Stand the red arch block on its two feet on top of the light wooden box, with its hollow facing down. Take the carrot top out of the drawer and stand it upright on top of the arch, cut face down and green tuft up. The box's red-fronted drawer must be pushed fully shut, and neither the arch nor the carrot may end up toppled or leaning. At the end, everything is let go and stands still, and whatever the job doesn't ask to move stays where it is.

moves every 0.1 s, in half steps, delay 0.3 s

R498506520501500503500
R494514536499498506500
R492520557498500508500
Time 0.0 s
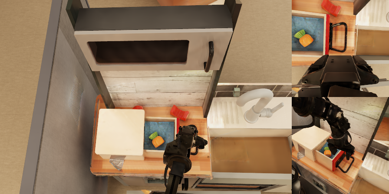C566 R517694296515597517401515500051

R490526569499502511500
R490524556500498509500
R489524553498498508500
R487522557500500509500
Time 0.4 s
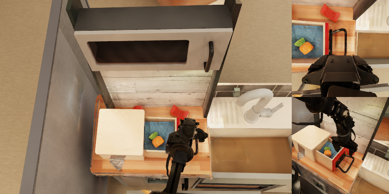C566 R517696306511598517401511503051

R487522557500500509500
R491516534
R490514527
R490514527500498504500
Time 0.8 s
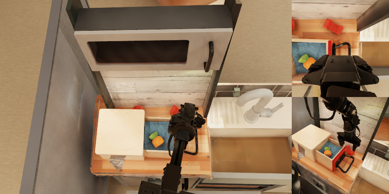C566 R517699315507598518400506505051

R492516527
R492516523498498504500
R491512520
R490512518498496504500
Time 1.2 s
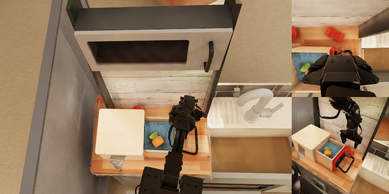C566 R516700320505598518400504506051

R491512516
R490514515500498504500
R490512515
R491510509
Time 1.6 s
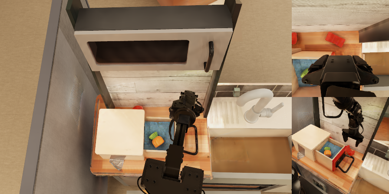C566 R516701324504598519400503506051

R492510502
R490508501
R490508501
R490510501496496503500
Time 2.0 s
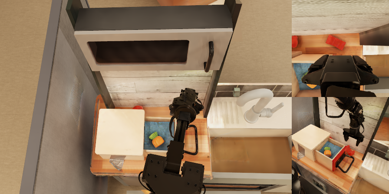C566 R516701325504598519400502507051

R490510501
R496506500
hold
hold
hold
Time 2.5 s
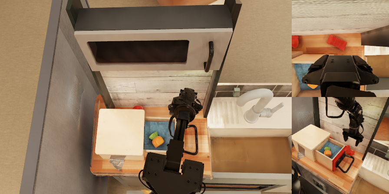C566 R515702326502598518400501507051

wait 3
R501502503501508498477
R503506506503516499477
R509514509504524497486
R511520513506532497500
R513536514507534495500
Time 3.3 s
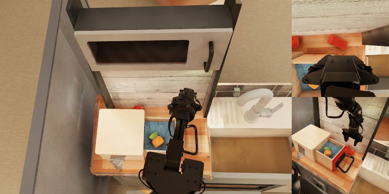C566 R515703326503598518401500514030

R513550514507532495500
R514564508505530498500
R514568508505528498500
R511562506503518499500
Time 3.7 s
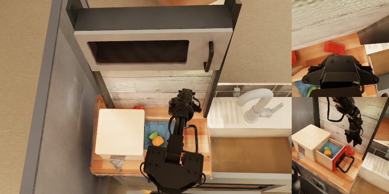C566 R518710330510597523408500538028

R509556505501506498500
R507540504
R505530503
R505514503500500500477
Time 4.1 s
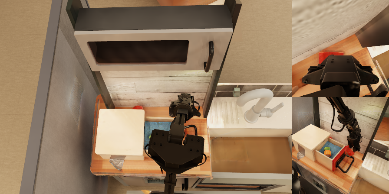C566 R519721332513596524412500548028

R505504503500500500477
R504498502503500499488
R504500500501500498490
R504500500501500498491
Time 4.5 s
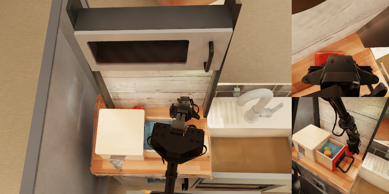C566 R519725332513597522412500548015

R504500500501500498491
R501484498
R498468495
R497434494500496500490
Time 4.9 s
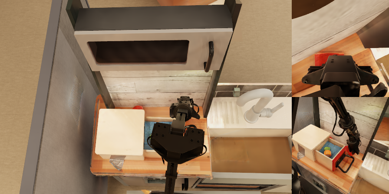C566 R519724332513597523412500548015

R496400498502492501490
R498428499504494500490
R499470502
R500494500
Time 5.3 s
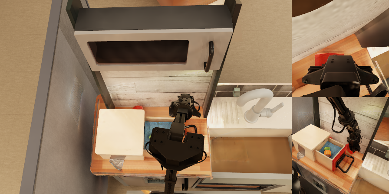C566 R519713331512597523410501544015

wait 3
R488478498499496502490
R479456497497492501490
R457436490498484499490
R433430482499478502490
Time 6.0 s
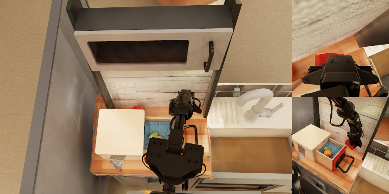C566 R518710331512597522410501543015

R424444477499478502490
R429464471499482502490
R439482467495484502490
R438484464496486503490
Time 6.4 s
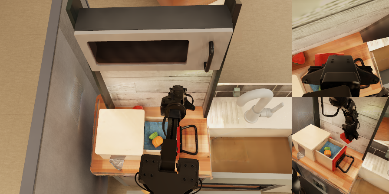C566 R508698328509597523405501532015

R436486463496486503490
R436486463496486503490
R436488463496486503490
R434488462496486503490
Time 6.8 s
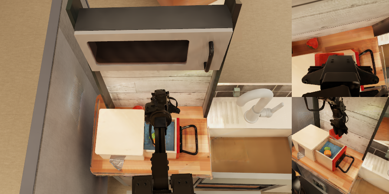C566 R496695322505598521402501521015

R438490464496488503490
R462494477499492502490
R471506482499494502490
R472512480497496501490
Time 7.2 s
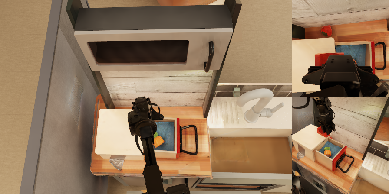C566 R483693315502598519401500511015

R470514479497494501490
R475512487
R486514492
R493516496
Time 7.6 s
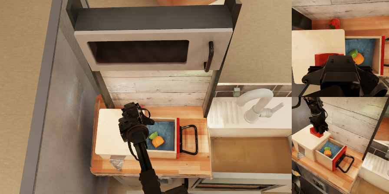C566 R478695312501598517400499507015

R499518497
R499520497
R500520496
R500520496
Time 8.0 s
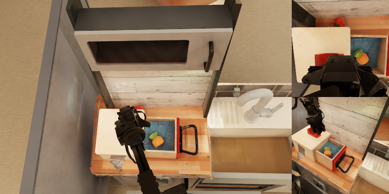C566 R476697311500598519400498506015

R499514497
R500510496
R499506497
R499504497
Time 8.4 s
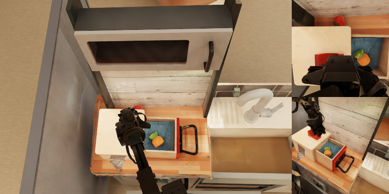C566 R476699311500598518400498507015

R499506497
R499504497
R499504497
R499504497
R499504497
hold
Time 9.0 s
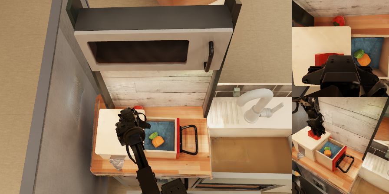C566 R476699312499598519400498507015

hold
R501500498500498500507
R501498498
R500498500500500500514
R501498498498500499513
R502496501500500500508
R501494503
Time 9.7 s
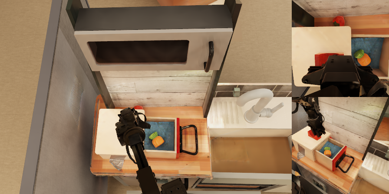C566 R476700311500598518400498507023

R502494505
R501494503
R501484503
R501472503
R500468500
R501464503
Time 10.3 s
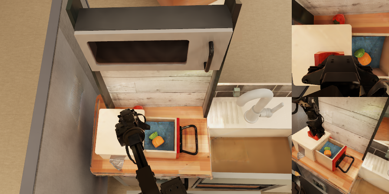C566 R476700310501599516400500507027

R499474506507492504523
R499486506510484507523
R502490505513474509514
R506490506515470510500
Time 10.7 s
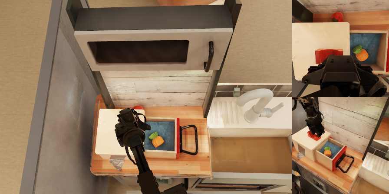C566 R476695309499599517400499503042

R511494501514468512500
R510494503514468512500
R512494502514470512500
R510494503514470512500
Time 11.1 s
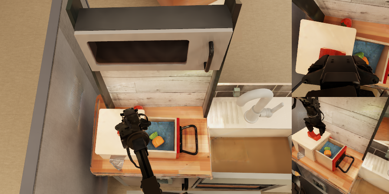C566 R476694310488597523402493480050

R511494501514470512500
R510494503514470512500
R510494503514470512500
R511496501514470512500
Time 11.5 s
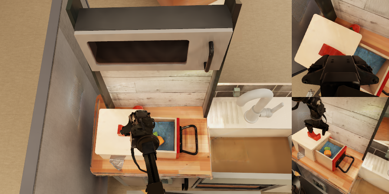C566 R477694311472592527413487452050

R510498499512470511500
R510498499512468511500
R511498501511468513500
R511500501509470512500
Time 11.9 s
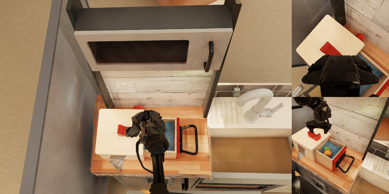C566 R478692311460587529427488433050

R511500501510470510500
R510498503512468511500
R510498503511468513500
R511496506511468513500
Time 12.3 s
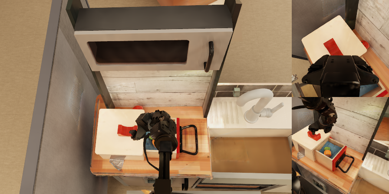C566 R479693310447581523447490415050

R512496507512468511500
R510494507514468512500
R510494507514468512500
R510496507514468512500
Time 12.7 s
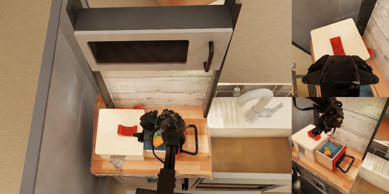C566 R481693310436575514472494404050

R508496507508482507500
R506498506
R504496505
R503498504
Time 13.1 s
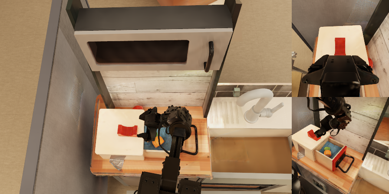C566 R482692310429570506493500400050

R503498504
R503498504
R504498505
hold
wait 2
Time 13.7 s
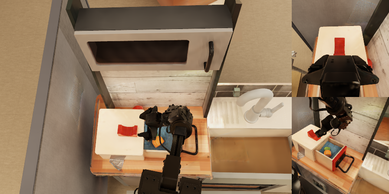C566 R482692311428570506492501400050

hold
R488514498
R476530494
R463542493
R456546490
R469530490
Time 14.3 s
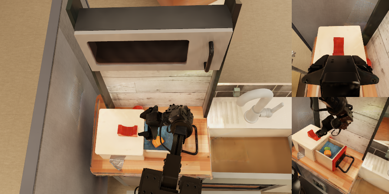C566 R481694312429569509491503400050

R477522492
R478522495
R481518492498498499469
R490510493498498499469
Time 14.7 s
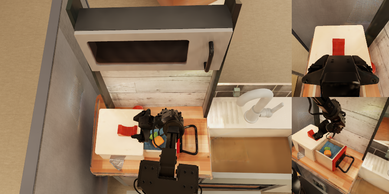C566 R475700312428569508491502400050

R496504495500500500481
R497504496500500500489
R496504495498500499489
R497504494498500499489
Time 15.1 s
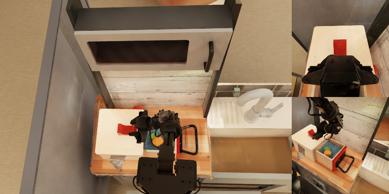C566 R474701312428569508492502400030

R500488496
R500474496499500497490
R498470499499500481490
R496470500500498466490
R492474502502496462490
R493476508505496462490
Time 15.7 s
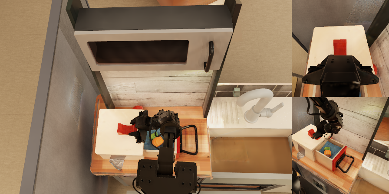C566 R474699310434575505490498400030

R493480510505496462490
R491480509504496463490
R493484508504498480490
R496486507506498494490
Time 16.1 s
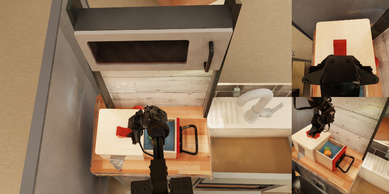C566 R473697309458591502491498400030

R501490507
R501490507
R499490506
R501490507
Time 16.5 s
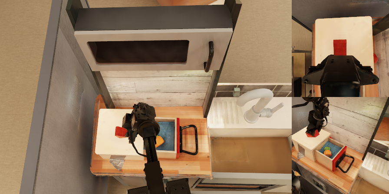C566 R473696309463593501492498400030

R499492506
R499496502
hold
hold
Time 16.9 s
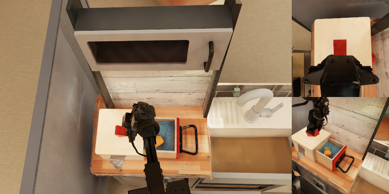C566 R473695310463593503492500400030

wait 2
R500498500499500490490
R501494503498500483490
R497488505499498472490
R496488503497498464490
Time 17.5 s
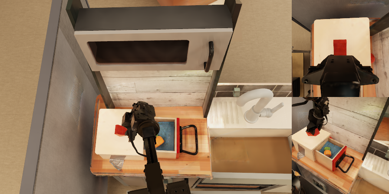C566 R473695310467594503491500400030

R492488502498496462490
R490492501498498462490
R493494501496498461490
R492498498494496460490
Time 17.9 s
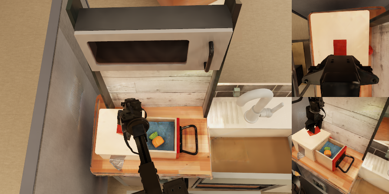C566 R473691311493600503491502400030

R492498498494498460490
R492498498494498460490
R494498499495498459490
R494498499495498459490
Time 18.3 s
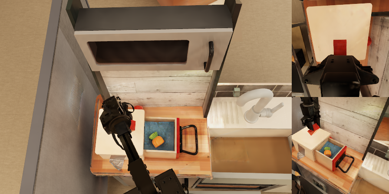C566 R472689311521598500492502400030

R494500499494498460490
R494502499494500460490
R494510499495500459490
R494518499493498458490
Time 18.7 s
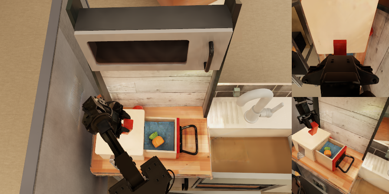C566 R472688311548588498492502400030

R496524500494498474490
R498526499495500488490
R502522501
R502520501498500495490
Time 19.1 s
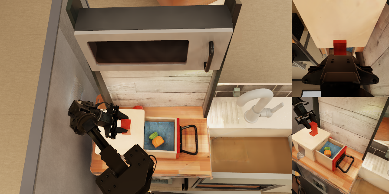C566 R471690311565576497493501400030

R500520500
R500522500
R501520498497500496490
R502514496
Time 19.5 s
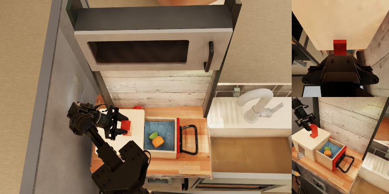C566 R471692311567574496492501400030

R501512498
R503510499
R502510496
R504512497
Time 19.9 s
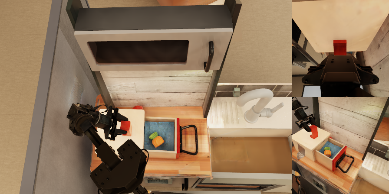C566 R470693311568574497493502400030

R504512497
R501510498
R502508501
R502506501
R501506498
R501506498
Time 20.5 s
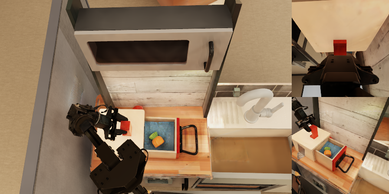C566 R470693311569573497493502400030

R500504500498500504517
R499504502499500506517
R500502500500500521513
R502492501503502536500
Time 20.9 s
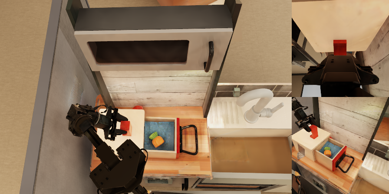C566 R470693311568573498494502400034

R507488499504502539500
R507482499506502540500
R505484498503502540500
R504486500503502540500
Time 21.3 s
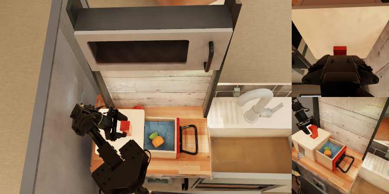C566 R469696312551586498494502400046

R507486499506502540500
R508486498506502540500
R507486499504502539500
R507488499504504539500
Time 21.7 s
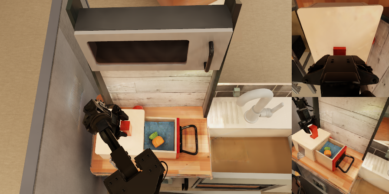C566 R469696312529596499494501400046

R507488499506504540500
R507488499506502540500
R507490499504502539500
R507490499505504537500
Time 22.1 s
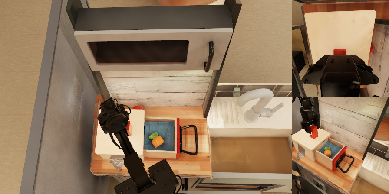C566 R469696312502600500493500400046

R507492499507504538500
R507492499506502540500
R508492498504502539500
R508492498505504537500
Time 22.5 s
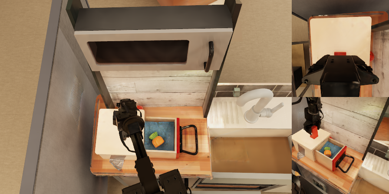C566 R469696311471596502494500400046

R507492499505504537500
R507494499505502537500
R506494497502502538500
R506498497500502538500
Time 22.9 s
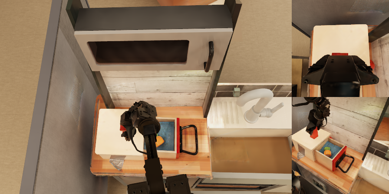C566 R470695312446584506493503400046

R505498496499502522473
R504496497501502507473
R501494498501500503483
R499494497501500503489
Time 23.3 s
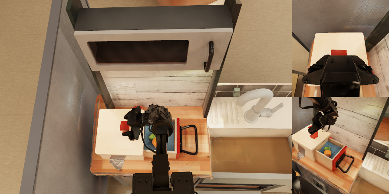C566 R471696312432573506492501400036

R499494497502500501489
R500494496502500501489
R499494497
hold
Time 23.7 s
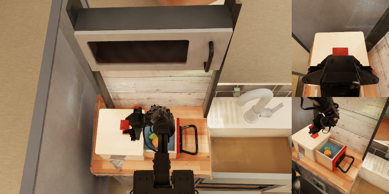C566 R471696312431572506492501400030

hold
hold
hold
R502490501500500491490
R501484503500500484490
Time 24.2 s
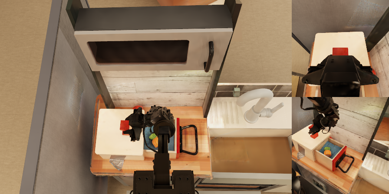C566 R470696312431572506492501400030

R499480506500500470490
R493484505500498462490
R487484511503496461490
R486490508503496461490
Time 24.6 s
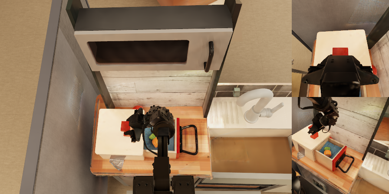C566 R472694310442581503491497400030

R488492509503498461490
R485492510505498462490
R485492510504498463490
R485494508500496462490
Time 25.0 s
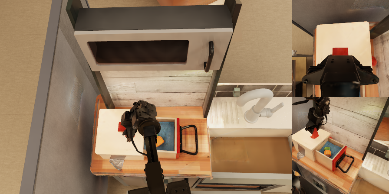C566 R471694310465594500491497400030

R485498506499496461490
R485502506499496461490
R485504506499498461490
R485506506499498461490
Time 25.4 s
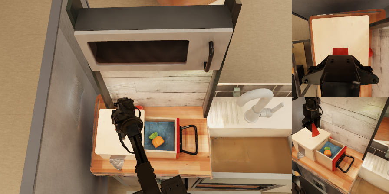C566 R470692311492600501491501400030

R484510505498498462490
R485512506498498462490
R485512506499498461490
R485512506499498461490
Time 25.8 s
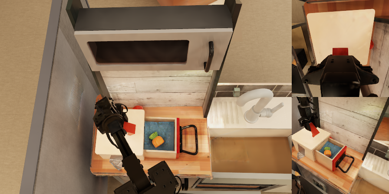C566 R469693311520598498491500400030

R484514505499496461490
R485514506499498461490
R485514506499498461490
R485514506499498461490
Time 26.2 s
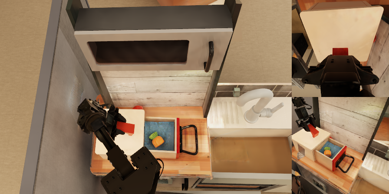C566 R468695311547588496491500400030

R487516502500498475490
R489518503502498488490
R493514505504498493490
R494516503502500492490
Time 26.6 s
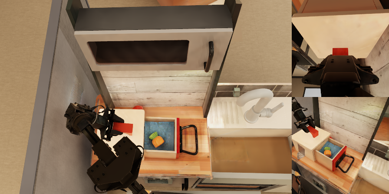C566 R466697311567574493492499400030

R494514503503500495490
R493508505
R493506505
R495506504
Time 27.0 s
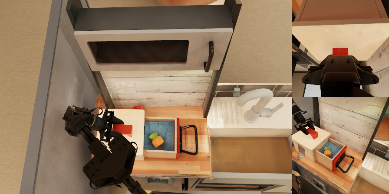C566 R466699311571571493491499400030

R495504504
R494504503
R495504502
R496504503
R497504501
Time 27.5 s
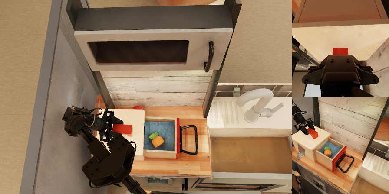C566 R466699311571570494491500400030

hold
hold
R500500500500500500519
R498500499500498500519
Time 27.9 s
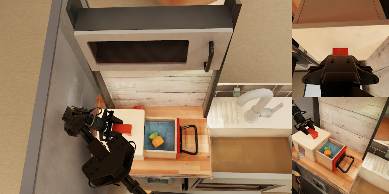C566 R466699312571570494491501400030

R500496500498500499514
R500492500
R497478501503508506500
R498464499505514512500
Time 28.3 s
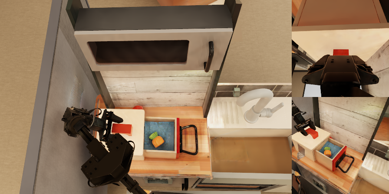C566 R465700312571570495492501400048

R507452499508522518500
R513442500513528526500
R534456500514532528500
R549474497512532529500
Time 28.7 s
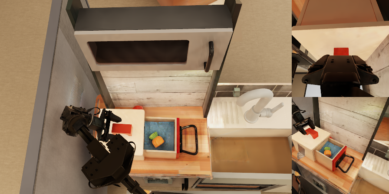C566 R463697311566574493488502401048

R558488493512532529500
R561494492512532527500
R559502491511532526500
R558508490510532528500
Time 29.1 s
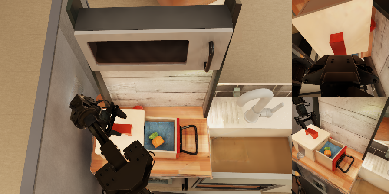C566 R470691312548587489467506406048

R560518490511532526500
R561522488512530527500
R555528487509528525500
R548526487506524522500
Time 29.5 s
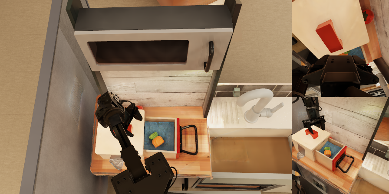C566 R480694311527596489447506415048

R538522489507520517500
R524510493504512509500
R520508493502510508500
R518510492503510511500
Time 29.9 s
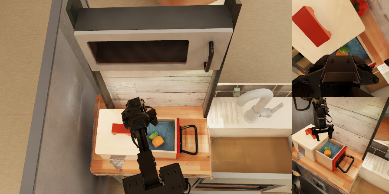C566 R489701309510599493433501426048

R524512490502512508500
R520508493503510506500
R515506492503508506500
R515506492501508507500
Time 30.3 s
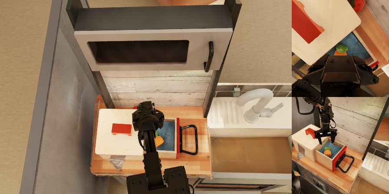C566 R492703309504600494429499430048

R515506492501508507500
R515506494502508505500
R511504492
R506500494
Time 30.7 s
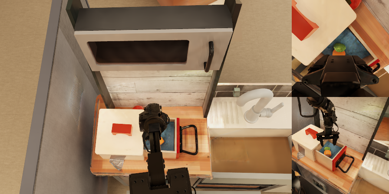C566 R494705309499600496426497432048

R504500493
R506498494
R505498496
R504498497
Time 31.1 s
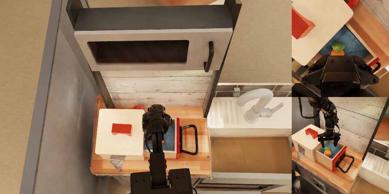C566 R494705309499600497426497433048

hold
hold
hold
hold
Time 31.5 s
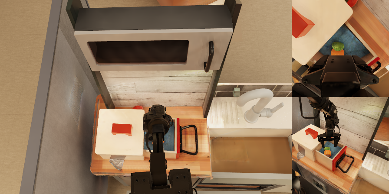C566 R495705308498600497425496434048

hold
R497520496501506503500
R492538493500512504500
R492554489498512504500
R495564488495508502500
R494554490495504502500
R495542493
R496524495498500499475
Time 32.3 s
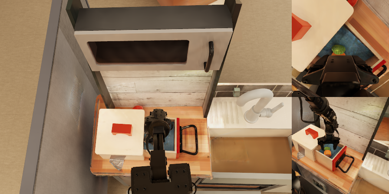C566 R494714307495600498422495438048

R498512495496500498475
R497506496498500499485
R497506496498498499490
R499506497498498499491
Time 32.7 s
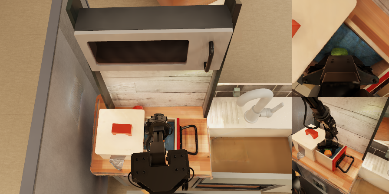C566 R494718307495600498421495439033

R498504499498498499491
R498490499
R500474500
R500454504503498504490
R501440510510498507490
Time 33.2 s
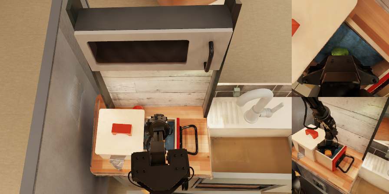C566 R494718306494600496421493439032

R502438513517494519490
R504440514522490526490
R507464508515496515490
R504484505507502504490
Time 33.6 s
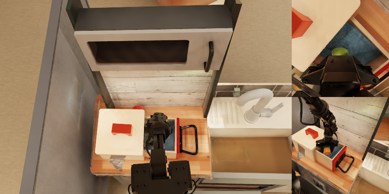C566 R493710306489599499424491436032

R501494503
R501494503
R501494503
R501494503
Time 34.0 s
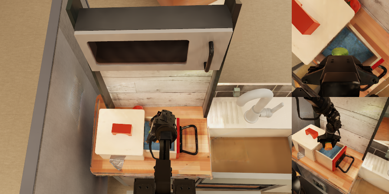C566 R494705307482598506426490434032

R502496501
hold
hold
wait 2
R494492503505496507490
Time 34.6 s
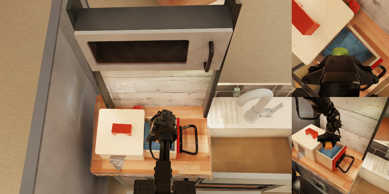C566 R494705308482598506425491434032

R485484503510494515490
R477474505516490520490
R470468504520488527490
R469466503520488529490
R470466504521488528490
R470468504521490528490
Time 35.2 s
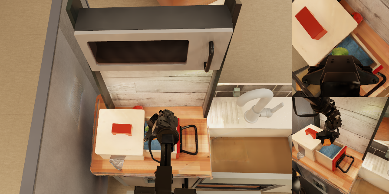C566 R489700309467593516433488427032

R469470503520488529490
R468476501520486529490
R467478502520488529490
R466482500520488529490
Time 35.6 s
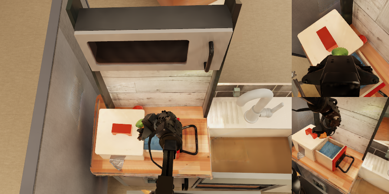C566 R481692311444578527444488418032

R466486500520488529490
R468492501519488528490
R467498498519488528490
R465504497516486529490
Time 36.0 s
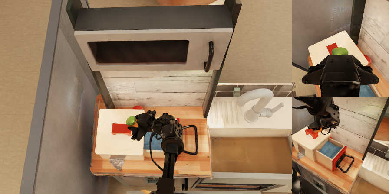C566 R475687312428561533453493412032

R463506496516486529490
R467516498515488526490
R469524494511488522490
R475524496505490516490
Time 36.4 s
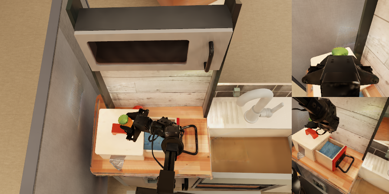C566 R469685313415538536462500408032

R485524494498494508490
R492524493
R496522495
R494522494
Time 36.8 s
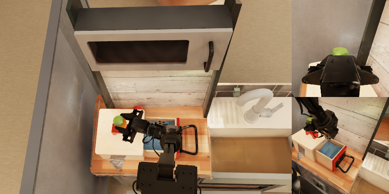C566 R465688313409526533466503406032

R494522494
R494522494
R494516494
R495510493
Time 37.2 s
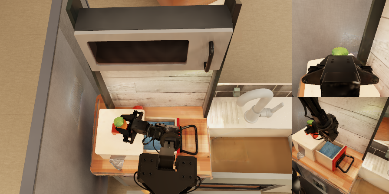C566 R465692314409526533466503406032

R495506493
R494508494
R494508494
R495508493
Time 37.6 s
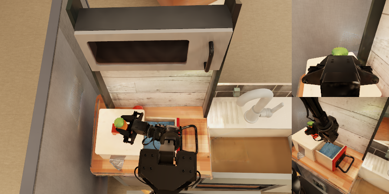C566 R465693314409526533466503406032

R497506494
R497504496
R496504498
R499504497
hold
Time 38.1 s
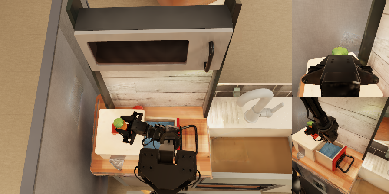C566 R464693313409525532467502406032

hold
R500498500500500500519
R500496500500500500519
R500496500500500500514
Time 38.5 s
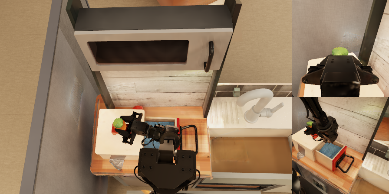C566 R464693313409525532467502406032

R503496504
R516490500
R528484495
R552480492504500497500
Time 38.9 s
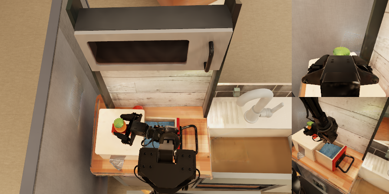C566 R464693313409525532467501405050

R573478492504500497500
R553482499
R553496506503500490500
R563506505501494485500
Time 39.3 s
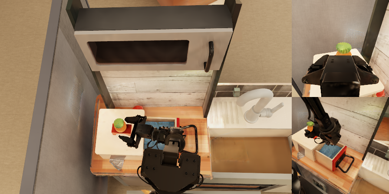C566 R473693309408528529470500405050

R578510511502496483500
R581512510501494485500
R581516510500494484500
R581514510500494484500
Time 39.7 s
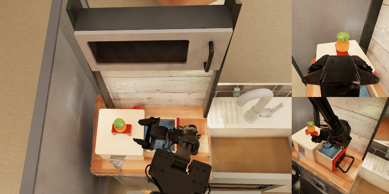C566 R482695308410537524476502403050

R580514507498494483500
R582516508499494481500
R580516507499494481500
R581518506499494481500
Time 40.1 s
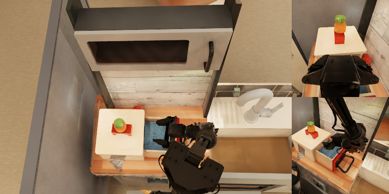C566 R496699308413548516483502401050

R581518506499494481500
R579518505498494483500
R549534506500496487500
R518552505500498491500
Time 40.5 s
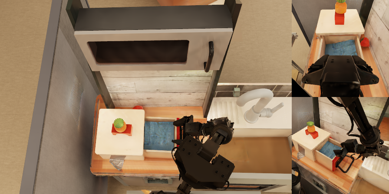C566 R510704308420559509491502400050

R494536503
R480510503
R464496508
R455494507
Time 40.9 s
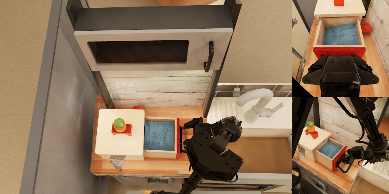C566 R516712308423563506492500400050

R443490508
R436490509
R432490508
R430490507
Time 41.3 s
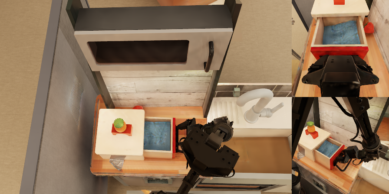C566 R508714309423564506492499400050

R456490506
R462490507
R464490508
R458490507
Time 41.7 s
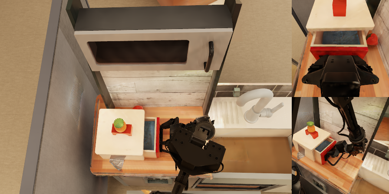C566 R495714310423564505494500400050

R471490507
R478490506
R478490506
R476490507
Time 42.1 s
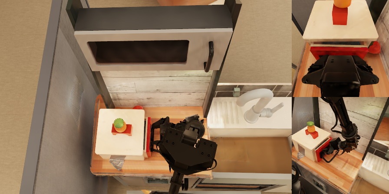C566 R489714310423564505494500400050

R480490507
R483490507
R483490507
R483492507
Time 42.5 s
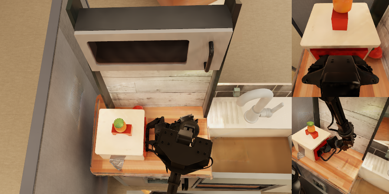C566 R485714311423564505494500400050

R485490506
R488490505
R488490505
R490490506
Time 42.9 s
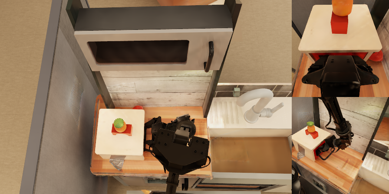C566 R484714311424565506493501400050

R490490506
R490490506
R490490506
R491492504
R491492504
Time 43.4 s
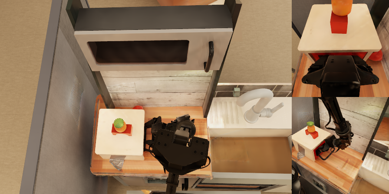C566 R484714311424565506493501400050

R492492502
R492492502
R501490503
R508486502
R520476502
R531466501
R540460501
R544456503
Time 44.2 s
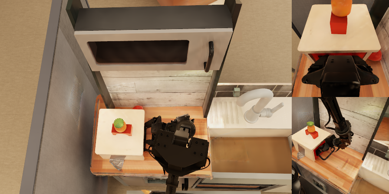C566 R483712311424564506493501400050

R534468509504504500500
R525488509504504497500
R518496505
R516496504
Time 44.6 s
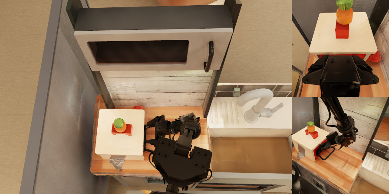C566 R487706310422563504495500400050

R516496504
R516496504
R512496502
R506498501
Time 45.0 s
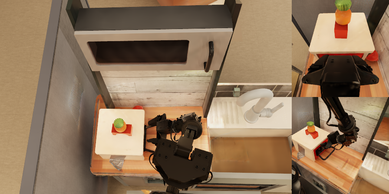C566 R488706310422563504494500400050

R504500502
hold
hold
hold
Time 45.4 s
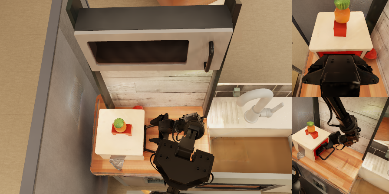C566 R489705310423563505493500400050

hold
hold
hold
hold
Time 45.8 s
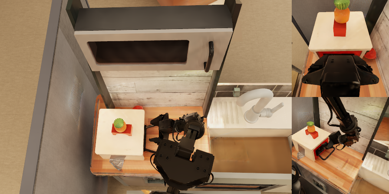C566 R489705310423563506493501400050

hold
hold
hold
hold
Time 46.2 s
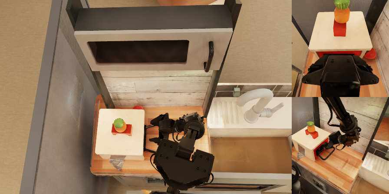C566 R489705310423563506493501400050

hold
hold
hold
hold
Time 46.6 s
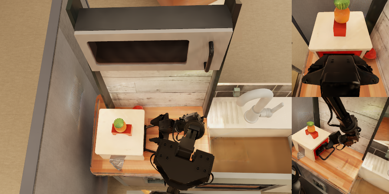C566 R489705310423563506493501400050

done
